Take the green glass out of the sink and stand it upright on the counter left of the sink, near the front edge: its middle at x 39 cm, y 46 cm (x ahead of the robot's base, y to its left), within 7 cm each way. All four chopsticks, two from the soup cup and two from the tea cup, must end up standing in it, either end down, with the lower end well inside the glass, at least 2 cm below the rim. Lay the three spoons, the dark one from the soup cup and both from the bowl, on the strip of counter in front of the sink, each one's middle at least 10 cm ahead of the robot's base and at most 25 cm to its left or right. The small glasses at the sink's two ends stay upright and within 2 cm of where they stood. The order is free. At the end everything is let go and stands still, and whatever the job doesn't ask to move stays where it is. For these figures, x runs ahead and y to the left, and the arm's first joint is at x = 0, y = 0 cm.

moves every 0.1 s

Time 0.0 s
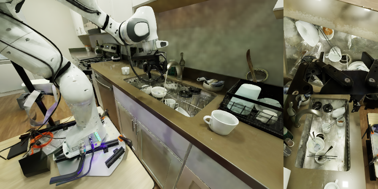C529 R518553398523597501423518562087e406461337

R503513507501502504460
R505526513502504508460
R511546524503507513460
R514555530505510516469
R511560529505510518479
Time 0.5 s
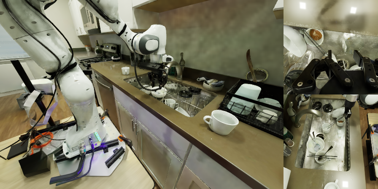C529 R521574407502600504430499571051e424458349

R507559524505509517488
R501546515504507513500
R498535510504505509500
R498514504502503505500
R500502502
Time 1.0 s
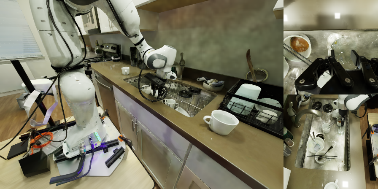C529 R521593412485598510439483578044e443461363

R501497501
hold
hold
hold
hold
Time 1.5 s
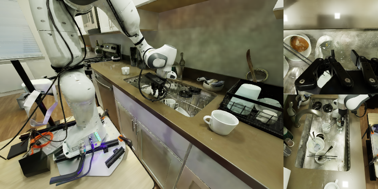C529 R521593413485598510439483578044e443461364

R511502491
R520504483
R530511475
R532515475
R520523486
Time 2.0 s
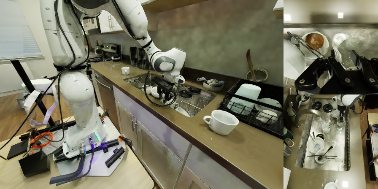C529 R532597402485598509440483578044e450464366

R507529497
R497526505
R498518504
R500506502
R500502501
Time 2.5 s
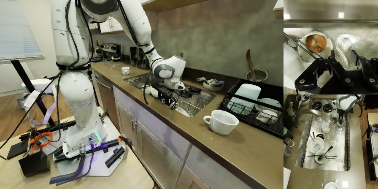C529 R532606402485598509439483578043e455466370

hold
hold
R500501501501500500460
R500501501501500500460
R500501500501500500460
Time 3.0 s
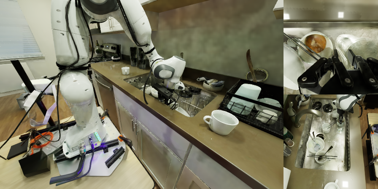C529 R532607402485598510439483578026e455467370

R500500500500500500469
R500500501500500500479
R500499501500500500488
R500500499500500500492
R500500499500500500492
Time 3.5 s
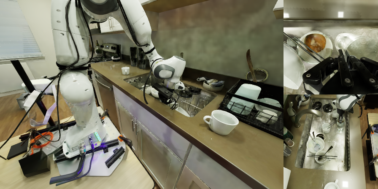C529 R533606403485598511439482578008e454466369

R499486500500500500492
R499472500
R498446502
R497432503
R496428504
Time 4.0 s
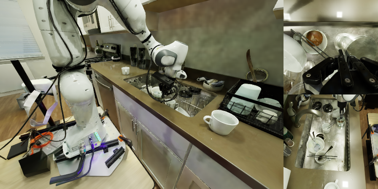C529 R532585403485598511439482577008e444461362

R496431503
R490436510
R483436516
R468449528
R460460535
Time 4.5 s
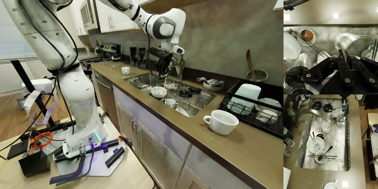C529 R522554413485598511439482577008e429458352

R452480542500500499492
R451490543
R449497543501500498492
R451497544
R450496544
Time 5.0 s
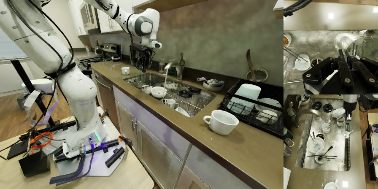C529 R496551436487599510438484577008e420458348

R450497544502501499492
R451496545
R450497544
R450496545
R451497546501500499492
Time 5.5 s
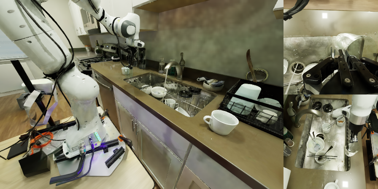C529 R469550459488599512438483577008e418458351

R451497546
R451496546502501499492
R451496546
R451496546
R455500542
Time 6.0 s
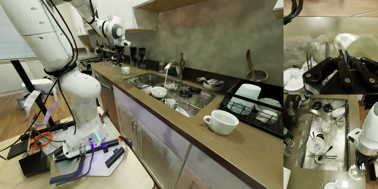C529 R443551483489598513439483577008e420458360

R460502540501500499492
R473513528
R482521520
R494520510
R497513507
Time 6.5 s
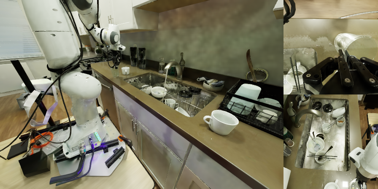C529 R432560494489598514438483577008e424460371

R499502502
hold
hold
hold
R499500500500500499532
R500500500500500500532
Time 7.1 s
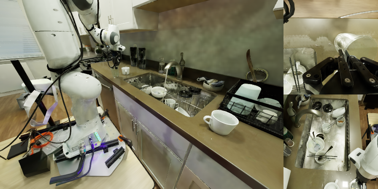C529 R431560494490599514438483577009e424460371

R500500500500500500531
R500499500500500500528
R501486498500500500519
R502473496500500500510
R513469495
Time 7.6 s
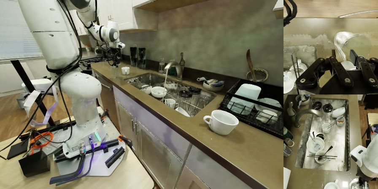C529 R433553493491599515438483577039e424459370

R522476496498500502500
R541498500496500503500
R553511504496500504500
R561520506496500503500
R561518505495499503500
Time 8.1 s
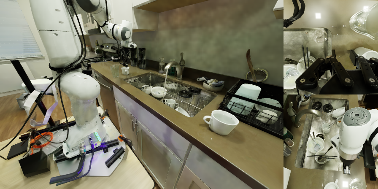C529 R458555493486599509440484578039e432462376

R557518505494499502500
R558522506494500502500
R556530506495500502500
R553532506494499501500
R550536505494499500500
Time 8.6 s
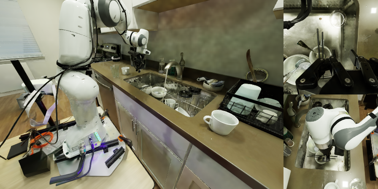C529 R487570495483598499440490579039e448472391

R547539507493499499500
R545541506494499499500
R543540506494499499500
R533531505495499500500
R525522504496499500500
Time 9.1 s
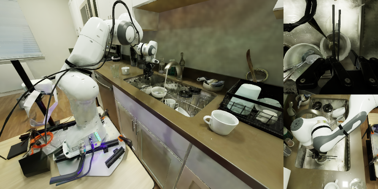C529 R508591497484598489439499579039e460489404

R512507502
R504500500
R499498499
hold
hold
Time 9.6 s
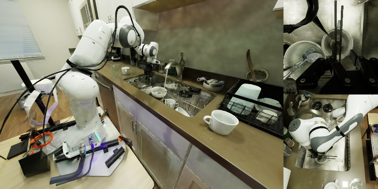C529 R509592497484598488438500579039e462492406

hold
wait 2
R501510500
R501521501
R501535502
R500540502
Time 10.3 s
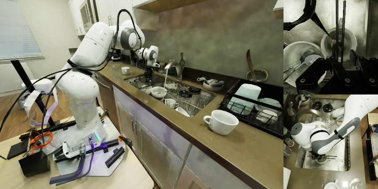C529 R510602497484598487439500579039e463495408

R499535500
R498527499
R498517499
R499513499
R500506500
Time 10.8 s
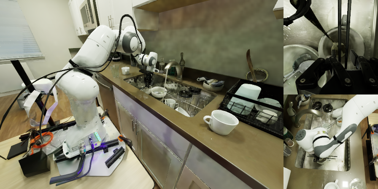C529 R509613497484598488439500579039e464499410

R500502500
hold
hold
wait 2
R500500500500500500460
R500499500500500500461
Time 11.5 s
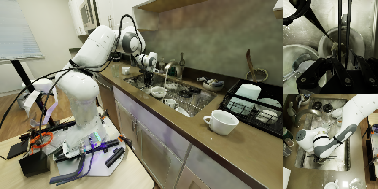C529 R509613497484598488439500579031e464499410

R500498500500500500464
R500498500500500500473
R500498500500500500483
R500499500500500500488
R500486501500500500488
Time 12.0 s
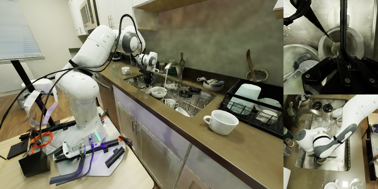C529 R509612497484598488438500579012e463497409

R501473503500499500488
R488456507507494498490
R474450510513489497490
R459451508517486495490
R458453508519484495490
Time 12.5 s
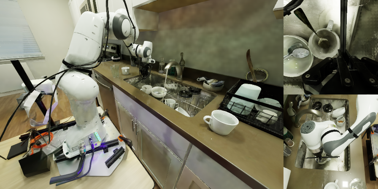C529 R498588502491600505425490565012e454481398

R458457510520484496490
R459456509519484496490
R458454509519483495490
R457454509520483495490
R457455507519483496490
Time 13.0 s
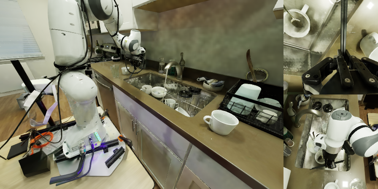C529 R475563509494593537407481531011e438465381

R458454506518483496490
R457453506518484496490
R457453504518484496490
R456455502517484496490
R455454502516484496490
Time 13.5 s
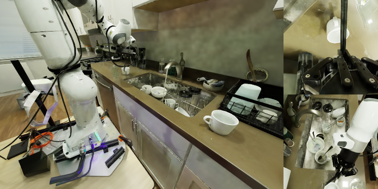C529 R452538512486577562401486495011e422459366

R455455500515485496490
R455455498514485496490
R454460497514486496490
R453464498515487497490
R461485503514491500490
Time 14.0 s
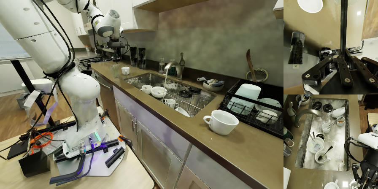C529 R427516511473561575405499467011e413458354

R471500507513495503490
R488507506507498502490
R497501504503500501490
R501496501501500500490
hold
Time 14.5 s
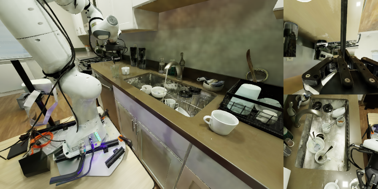C529 R422517513470553579406500465011e414458354

hold
hold
hold
R500510500
R500521500
R501534501
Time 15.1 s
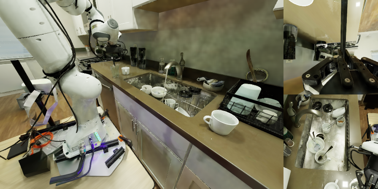C529 R422523513470553579407500464010e414458356

R501538502
R501539501
R501538501
R500532501
R500527502
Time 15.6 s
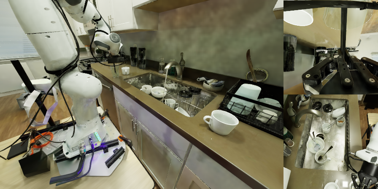C529 R422542513470553579407500464010e419458364

R500518501
R500513501
R500506501
R500503501
hold
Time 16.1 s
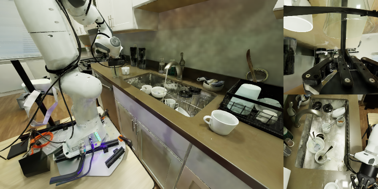C529 R422547513470553579407500464010e420459367

hold
hold
hold
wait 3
R501500500500500500526
R501500500500500500526
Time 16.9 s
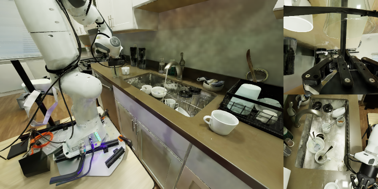C529 R422547513470553579406500465015e420459367

R501500500500500500525
R500500499500500500517
R504493488499500500508
R508485478
R523487462497502499500
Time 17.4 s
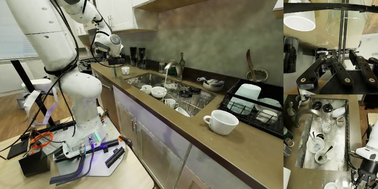C529 R425543508471554579406501466037e417458361

R534497455494504498500
R545514456489505496500
R548520461487506496500
R549524463487506496500
R549523462488506496500
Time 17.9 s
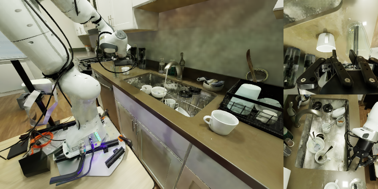C529 R450552486484570570403502476037e413458350

R549521460488507495500
R548521460487507495500
R548521460487507495500
R549521461487507496500
R549520460487507496500
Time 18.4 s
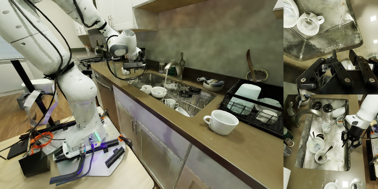C529 R476563465499584554401507489037e412458350

R549520460487506495500
R549520460487507495500
R548521459487507496500
R549520460487507495500
R550520461487507495500
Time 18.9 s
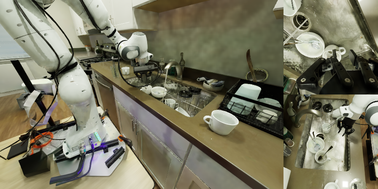C529 R503574444512594532401514499037e417458356

R549521461487507495500
R549522461487507495500
R549523461487507494500
R548524462487508494500
R547525463488508495500
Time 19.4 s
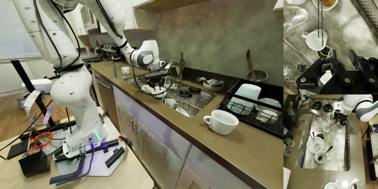C529 R528586422524597508403523508037e433459362

R546525464488507495500
R536520473490505496500
R527515480492504497500
R512505492496502498500
R504500497
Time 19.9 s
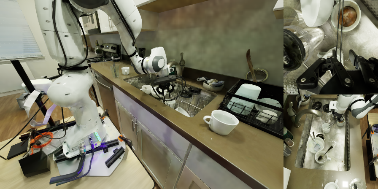C529 R542594412528596493405529511037e448462363

R498499500
R498499498
R499499498
R499499498
hold
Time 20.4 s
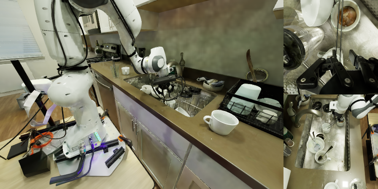C529 R542594411529596493405529511037e447462363

hold
hold
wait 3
R503511501496502501500
R506522502492503501500
R513536504489504501500
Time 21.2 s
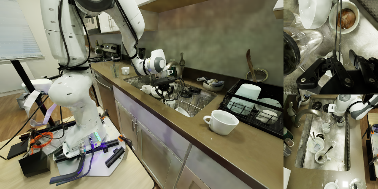C529 R542600411527595485405529511037e453465365

R516542503487504501500
R514536500490503501500
R511529500495502500500
R508517495
R505514496
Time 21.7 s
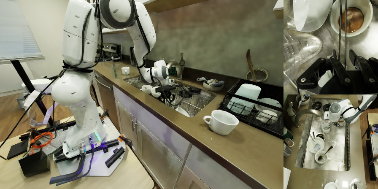C529 R547615410525593473405529512037e467474371

R503507501
R501502501
hold
hold
hold
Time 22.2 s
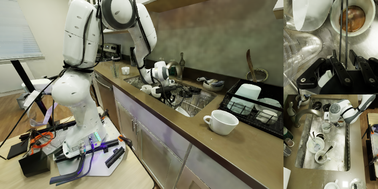C529 R548616410525593473405529512037e468475372

R500500500500500500463
R500499500500500500463
R500499500500500500466
R500498500500500500476
R499498500500500501485
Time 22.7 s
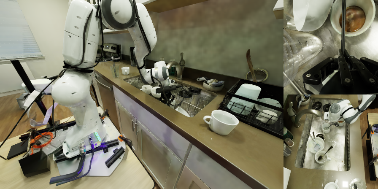C529 R548616410525593473405529512007e468474372

R500498500500500501492
R494489509501499500492
R489481517501499500493
R481474516508493500493
R480474510515487500493
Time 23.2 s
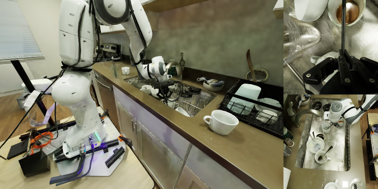C529 R543607417528594482405529507007e461470370

R472472508520485502493
R465470515518485505493
R474479516511491504493
R473478519507493505493
R483487514504495503493
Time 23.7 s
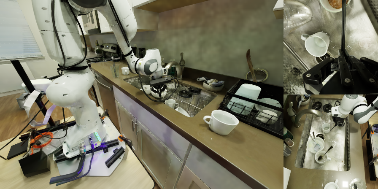C529 R530595424523597509403523494007e443461364

R470476523506494505493
R463470527507492507493
R452463538509490509493
R453461538508490509493
R457465534508491508493
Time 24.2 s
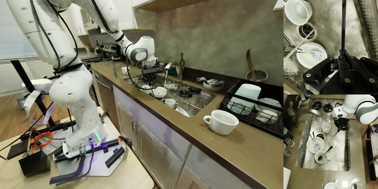C529 R509579441508597524403513481007e423458363

R458465535509491508493
R456464535508490508493
R455465535508490508493
R458465535508491508493
R457464535508491508493
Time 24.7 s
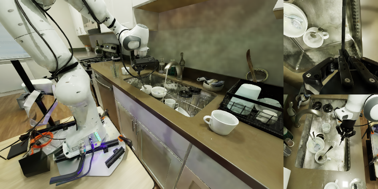C529 R485560460489592538406503466007e413458358

R456463534508490508493
R456462533509490508493
R457463532509490508493
R457461531509490508493
R456460530509490508493
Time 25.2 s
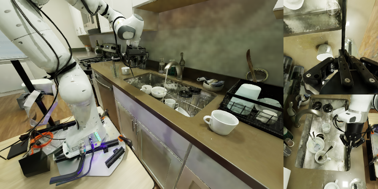C529 R462540477469582548414497449007e411458355

R456459528510490508493
R456459527510490507493
R456458526510490507493
R456458526510490508493
R455461527510490508493
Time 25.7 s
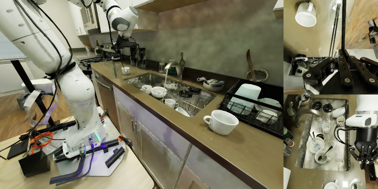C529 R437518492449567554426497433007e411458354

R454465528510490507493
R452480532509492507493
R451495535508495507493
R463508531506498504493
R474509523504499503493
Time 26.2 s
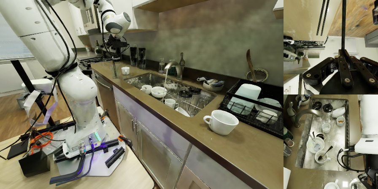C529 R414513507437554556434500425007e416458359

R490502511
R498500505
R502498501
hold
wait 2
R500514500
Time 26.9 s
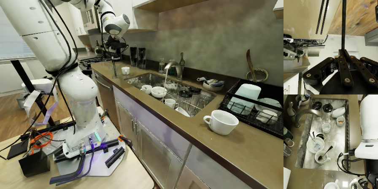C529 R413514508436553556434500425007e417458361

R500528500
R500543502
R500546503
R500543502
R500538501
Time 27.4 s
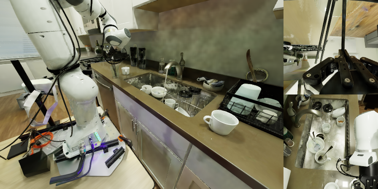C529 R413535508436553556434500425007e421459366

R499526502
R499518502
R500507502
R500502501
hold
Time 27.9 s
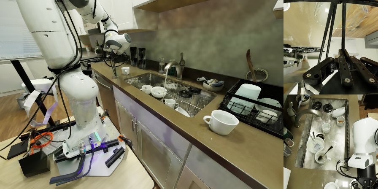C529 R413541509436553556434500425007e423459369

hold
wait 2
R500501500500500500523
R500500500500500500523
R500500500500500500522
R500500500500500500513
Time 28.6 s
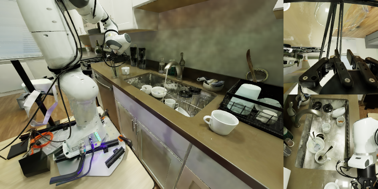C529 R413541509436553556434500425028e423459368

R509493492
R517486485
R534489478493503497500
R544499478486507495500
R549515486479510493500
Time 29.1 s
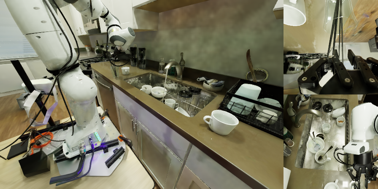C529 R428539501443563554428494431030e421458364

R551524491476512492500
R552529495474513491500
R552527496474513491500
R553527494474513491500
R553527494474513491500
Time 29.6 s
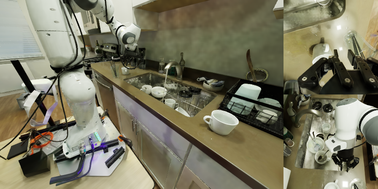C529 R456554497466589529411479458030e432461374

R553528493474513491500
R553528494474513491500
R552531494474513491500
R551533494474514490500
R551535493474514490500
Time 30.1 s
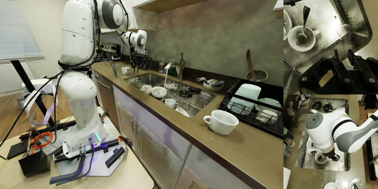C529 R482572492483598490402482492030e450475392

R551536493474513491500
R550537493474513491500
R549536494475513491500
R537526496481510493500
R529517497486507495500
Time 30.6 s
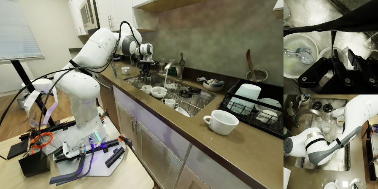C529 R504591488489588454402498518030e461503415

R515504498493503497500
R505498500
R501496499
R502497496
R502501497
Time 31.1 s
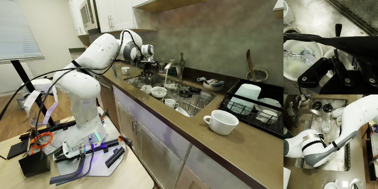C529 R506591488490586451402500519030e461510418

R502500499
hold
hold
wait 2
R499508494500501500500
R498517488
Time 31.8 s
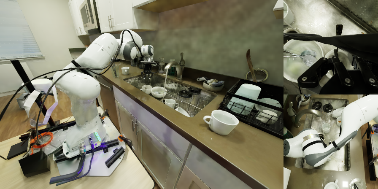C529 R506593486490586450402500520030e461509417

R498528482501502500500
R497532479
R496529482
R495524486501501500500
R497515492
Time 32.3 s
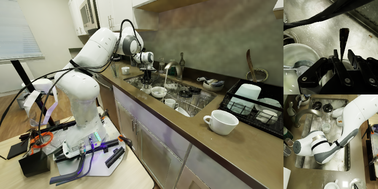C529 R505607478489586451402500522030e463502413

R498511494
R499505498
R499502500
hold
hold
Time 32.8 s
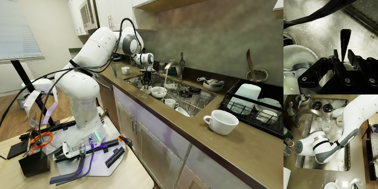C529 R505609477489587451403500522030e463501412

hold
hold
R500500500500500501470
R500500500500500501470
R500500500500500500473
R500500500499500500483
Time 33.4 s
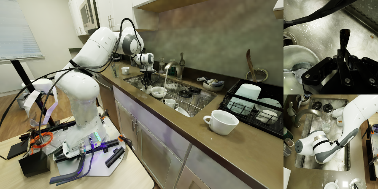C529 R505609477489587451403500523013e463501412

R500500500499500500487
R500500500500500500487
R501487500500500500487
R500473499
R499453497
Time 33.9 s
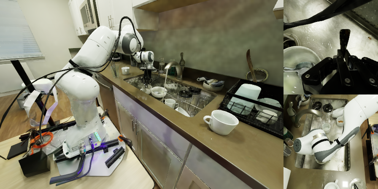C529 R505601477489587451403500522012e462498410

R497445497501499500490
R486458487506493502490
R474474477511487503490
R466488466516483503490
R477493476511488502490
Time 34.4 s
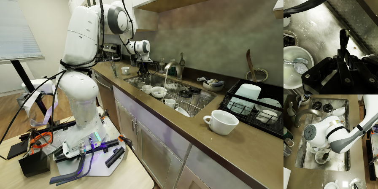C529 R495584468494593464400495503012e451475392

R475494474512486502490
R468493473515479504490
R458486460519477504490
R458481459518477503490
R461484466518476504490
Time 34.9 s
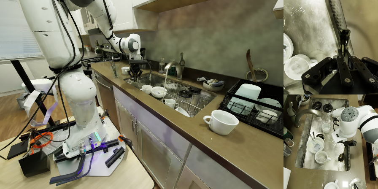C529 R478578453498600491408494461012e428459366

R463490469516478504490
R465492470514480504490
R473507478509487502490
R481520484505493502490
R490524492502497501490
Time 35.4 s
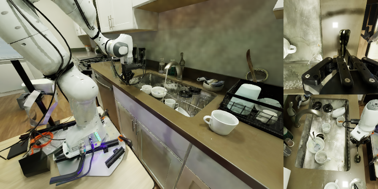C529 R464580441494600507421500438012e412458348

R495516497
R498505500
R498502500
hold
hold
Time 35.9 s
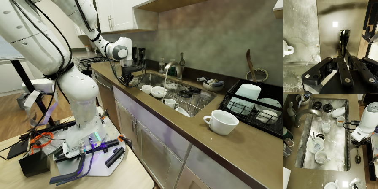C529 R463583440494599508421500438012e413458349

R499500500500499500514
R499500500500499500514
R499500500500500500514
R500499500500500500506
R501487501
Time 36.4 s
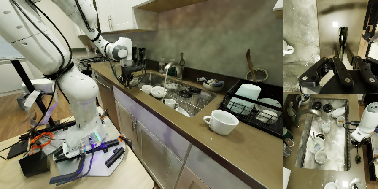C529 R463582441494599508422500438027e413458349

R503474502
R518474507497496496500
R533486512495493493500
R549505522493490490500
R556513527492488488500
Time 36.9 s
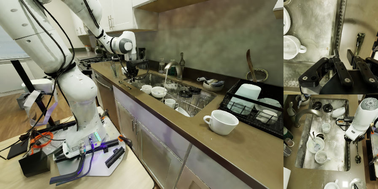C529 R478576447504600502430504428027e419458355

R559515528492487487500
R558513527492488487500
R559512526492488487500
R558514528492487486500
R559515528492487486500
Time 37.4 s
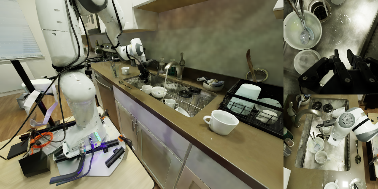C529 R508584461529595491452507413027e440463376

R560515527492487486500
R559516527493487486500
R558518527493487485500
R555519525493486485500
R554520525493487485500
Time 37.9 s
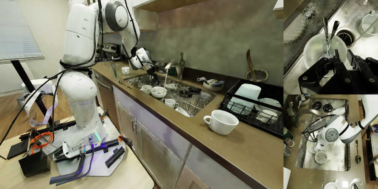C529 R538594474554583489477502403027e456476391

R542515520495490488500
R532511516496492491500
R515503507498496495500
R506499502
hold
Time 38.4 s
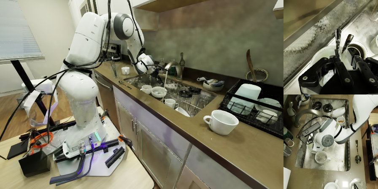C529 R548598479563577491486500401027e461484398

hold
hold
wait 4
R509507499
R518515498
R530525499
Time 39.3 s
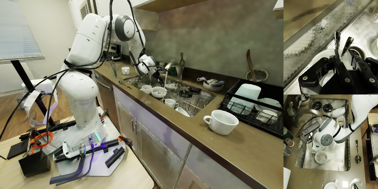C529 R553601477564576490486499401027e463486399

R536529500501501500500
R531526500
R523522501
R514515501
R511510501
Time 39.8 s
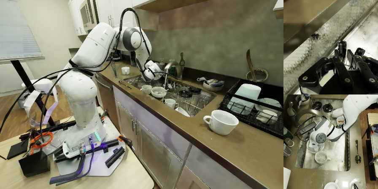C529 R565612476564576490484500401027e470497403

R506505501
R502502501
hold
hold
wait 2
R500501501500500501473
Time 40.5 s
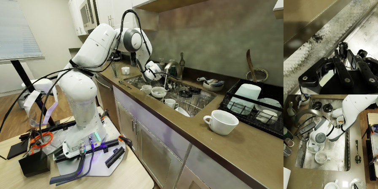C529 R566613476564576490485500401025e471498403

R500501501500500501473
R501501501500500501476
R501500500500500500481
R500500500500500500481
R500500500500500500481
R500486498499501499490
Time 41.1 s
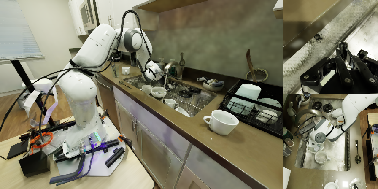C529 R566613476564577490485500401019e470497403

R500472496498502498490
R493458483491508491490
R486457471484514485490
R470459468486515487490
R462459468492514493490
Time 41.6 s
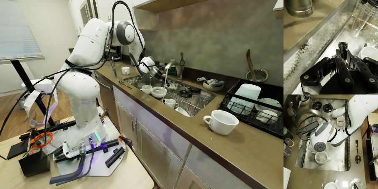C529 R558593466571561464465486407019e459488403

R454465462503510505490
R445473466511506512490
R444479461513504515490
R448480454512505513490
R453485451511506512490
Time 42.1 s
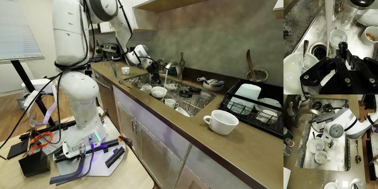C529 R532580446552579468455494411019e444466380

R456487447510507512490
R462489443509507511490
R467489441509507509490
R469491438508507508490
R470492438508506508490
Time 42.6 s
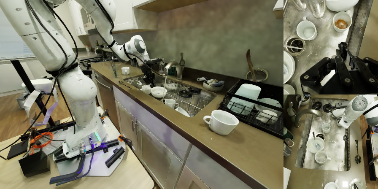C529 R514574415533591476443499418019e424458354

R472496443507506507490
R474500448506506507490
R479512463504503505490
R484521476503501503490
R490524489
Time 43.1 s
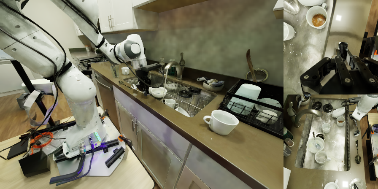C529 R502579394523595481437499422019e410460338

R495517494
R499507499
R500503500
hold
hold
hold
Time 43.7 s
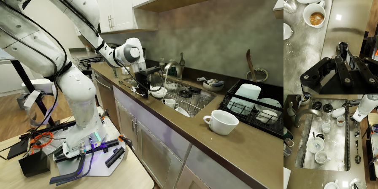C529 R502582394523595481437500422019e411460338

R500500500500500499514
R500500500500501500505
R499500500500500500505
R499499500
R500486501
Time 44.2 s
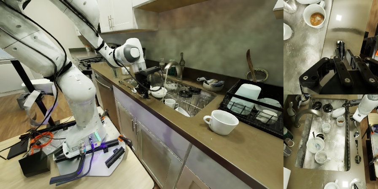C529 R502582394523595481437500422024e411459339

R500473502
R506474518500500498500
R512487534500500497500
R520506552499500495500
R526512559499499494500
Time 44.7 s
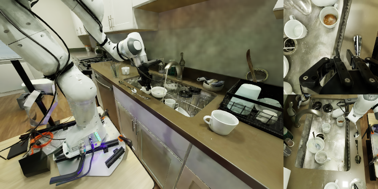C529 R508575410529594482438504421024e417459346

R527514561499499493500
R527513559500499493500
R527512560500499493500
R526514560499500493500
R527516560499500493500
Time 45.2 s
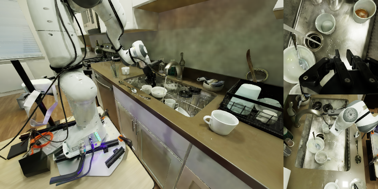C529 R522583441541589482441511420024e438462371

R527518559499500494500
R527522556500500495500
R527525556500500495500
R526528553500500496500
R525529551500501497500
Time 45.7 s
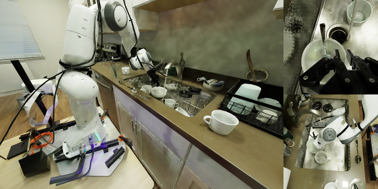C529 R535597470548586482442516420024e454477393

R520522539
R515516529501500498500
R507505513
R503500504
hold
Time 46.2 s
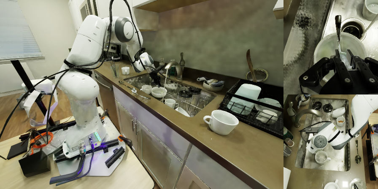C529 R540603480549585483442518420024e460487402

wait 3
R505508497
R511516495499501500500
R518528493
R522531494
R519528495
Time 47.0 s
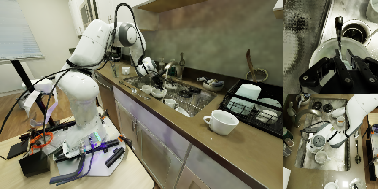C529 R548614476549585482441516421024e464492404

R515523497501501500500
R510515500
R507511500
R504505500
hold
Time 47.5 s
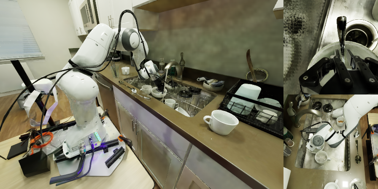C529 R551620475549585482441517421024e467497406

hold
hold
hold
R500500500500500500476
R500500500500500500476
R500500500500500500479
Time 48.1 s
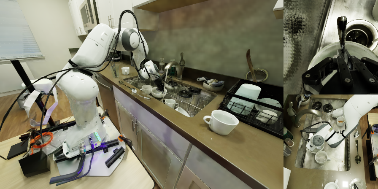C529 R551620475549585482441517421009e467497406

R500500500500500500489
R500500500500500500492
R500499500500500500492
R500486499500501499492
R500472498
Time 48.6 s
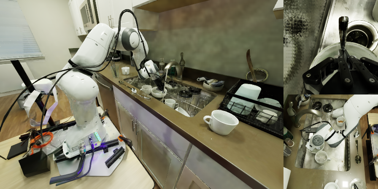C529 R552617476550585482441518422007e466495405

R492455485499507493492
R482450472498512488492
R470456461498508488492
R466464456500502492492
R469470445502501496492
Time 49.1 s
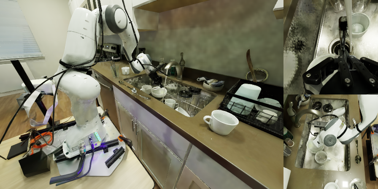C529 R541595459560576474435527429007e452476394

R472471444502501497492
R475473443503501499492
R479476442504502501492
R486480437505503505492
R489482436505504506492
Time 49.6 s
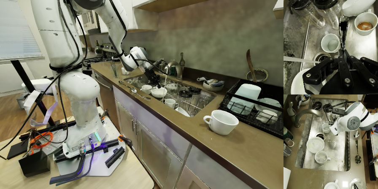C529 R531582428558578476432530434007e437461368

R493486436505505509492
R496488436506505510492
R499490436507505511492
R499491436507505510492
R498490437507505511492
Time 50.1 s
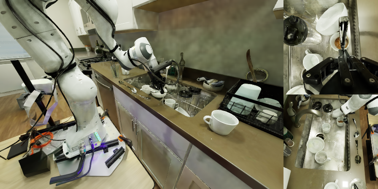C529 R530576394541589480421524444007e424458345

R499489438507505511492
R498494442506505510492
R497499449505504509492
R494513466504503506492
R492522477503501504493
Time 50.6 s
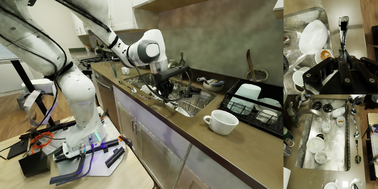C529 R529576367526595485413517453007e417460333

R491524491
R496517496
R499507500
R499503500
hold
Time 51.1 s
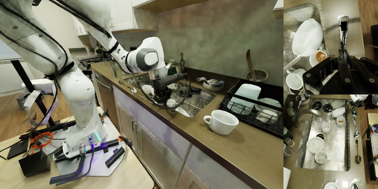C529 R527582365526596486413516453007e418460335

hold
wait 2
R499500501501500500532
R499500501500500500533
R499500500500500500531
R499500500500500500522
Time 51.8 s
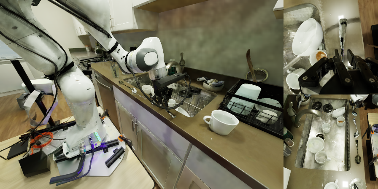C529 R527582365526596486413517453031e417460334

R499489499500501500513
R498479498
R496464497
R494458498
R495463498
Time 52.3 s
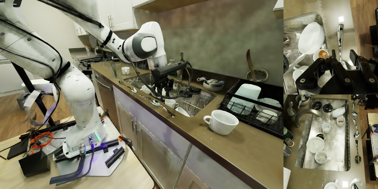C529 R526567364526595486413517454040e408463327

R496472499
R499489500
R499496501
hold
hold
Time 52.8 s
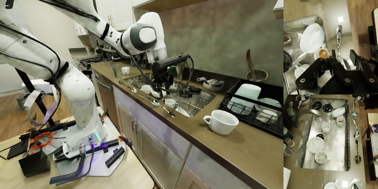C529 R525562364526596486413517454040e405464325

hold
hold
hold
hold
hold
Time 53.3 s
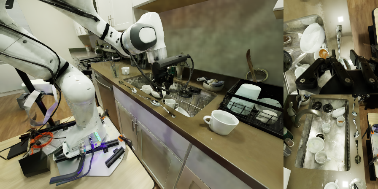C529 R525562364526596486413517454040e405464325

hold
hold
hold
hold
hold
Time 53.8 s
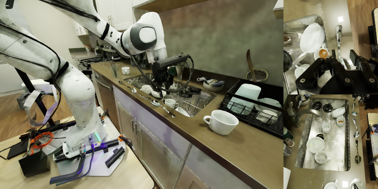C529 R525562364526596486413517454040e405464325

done
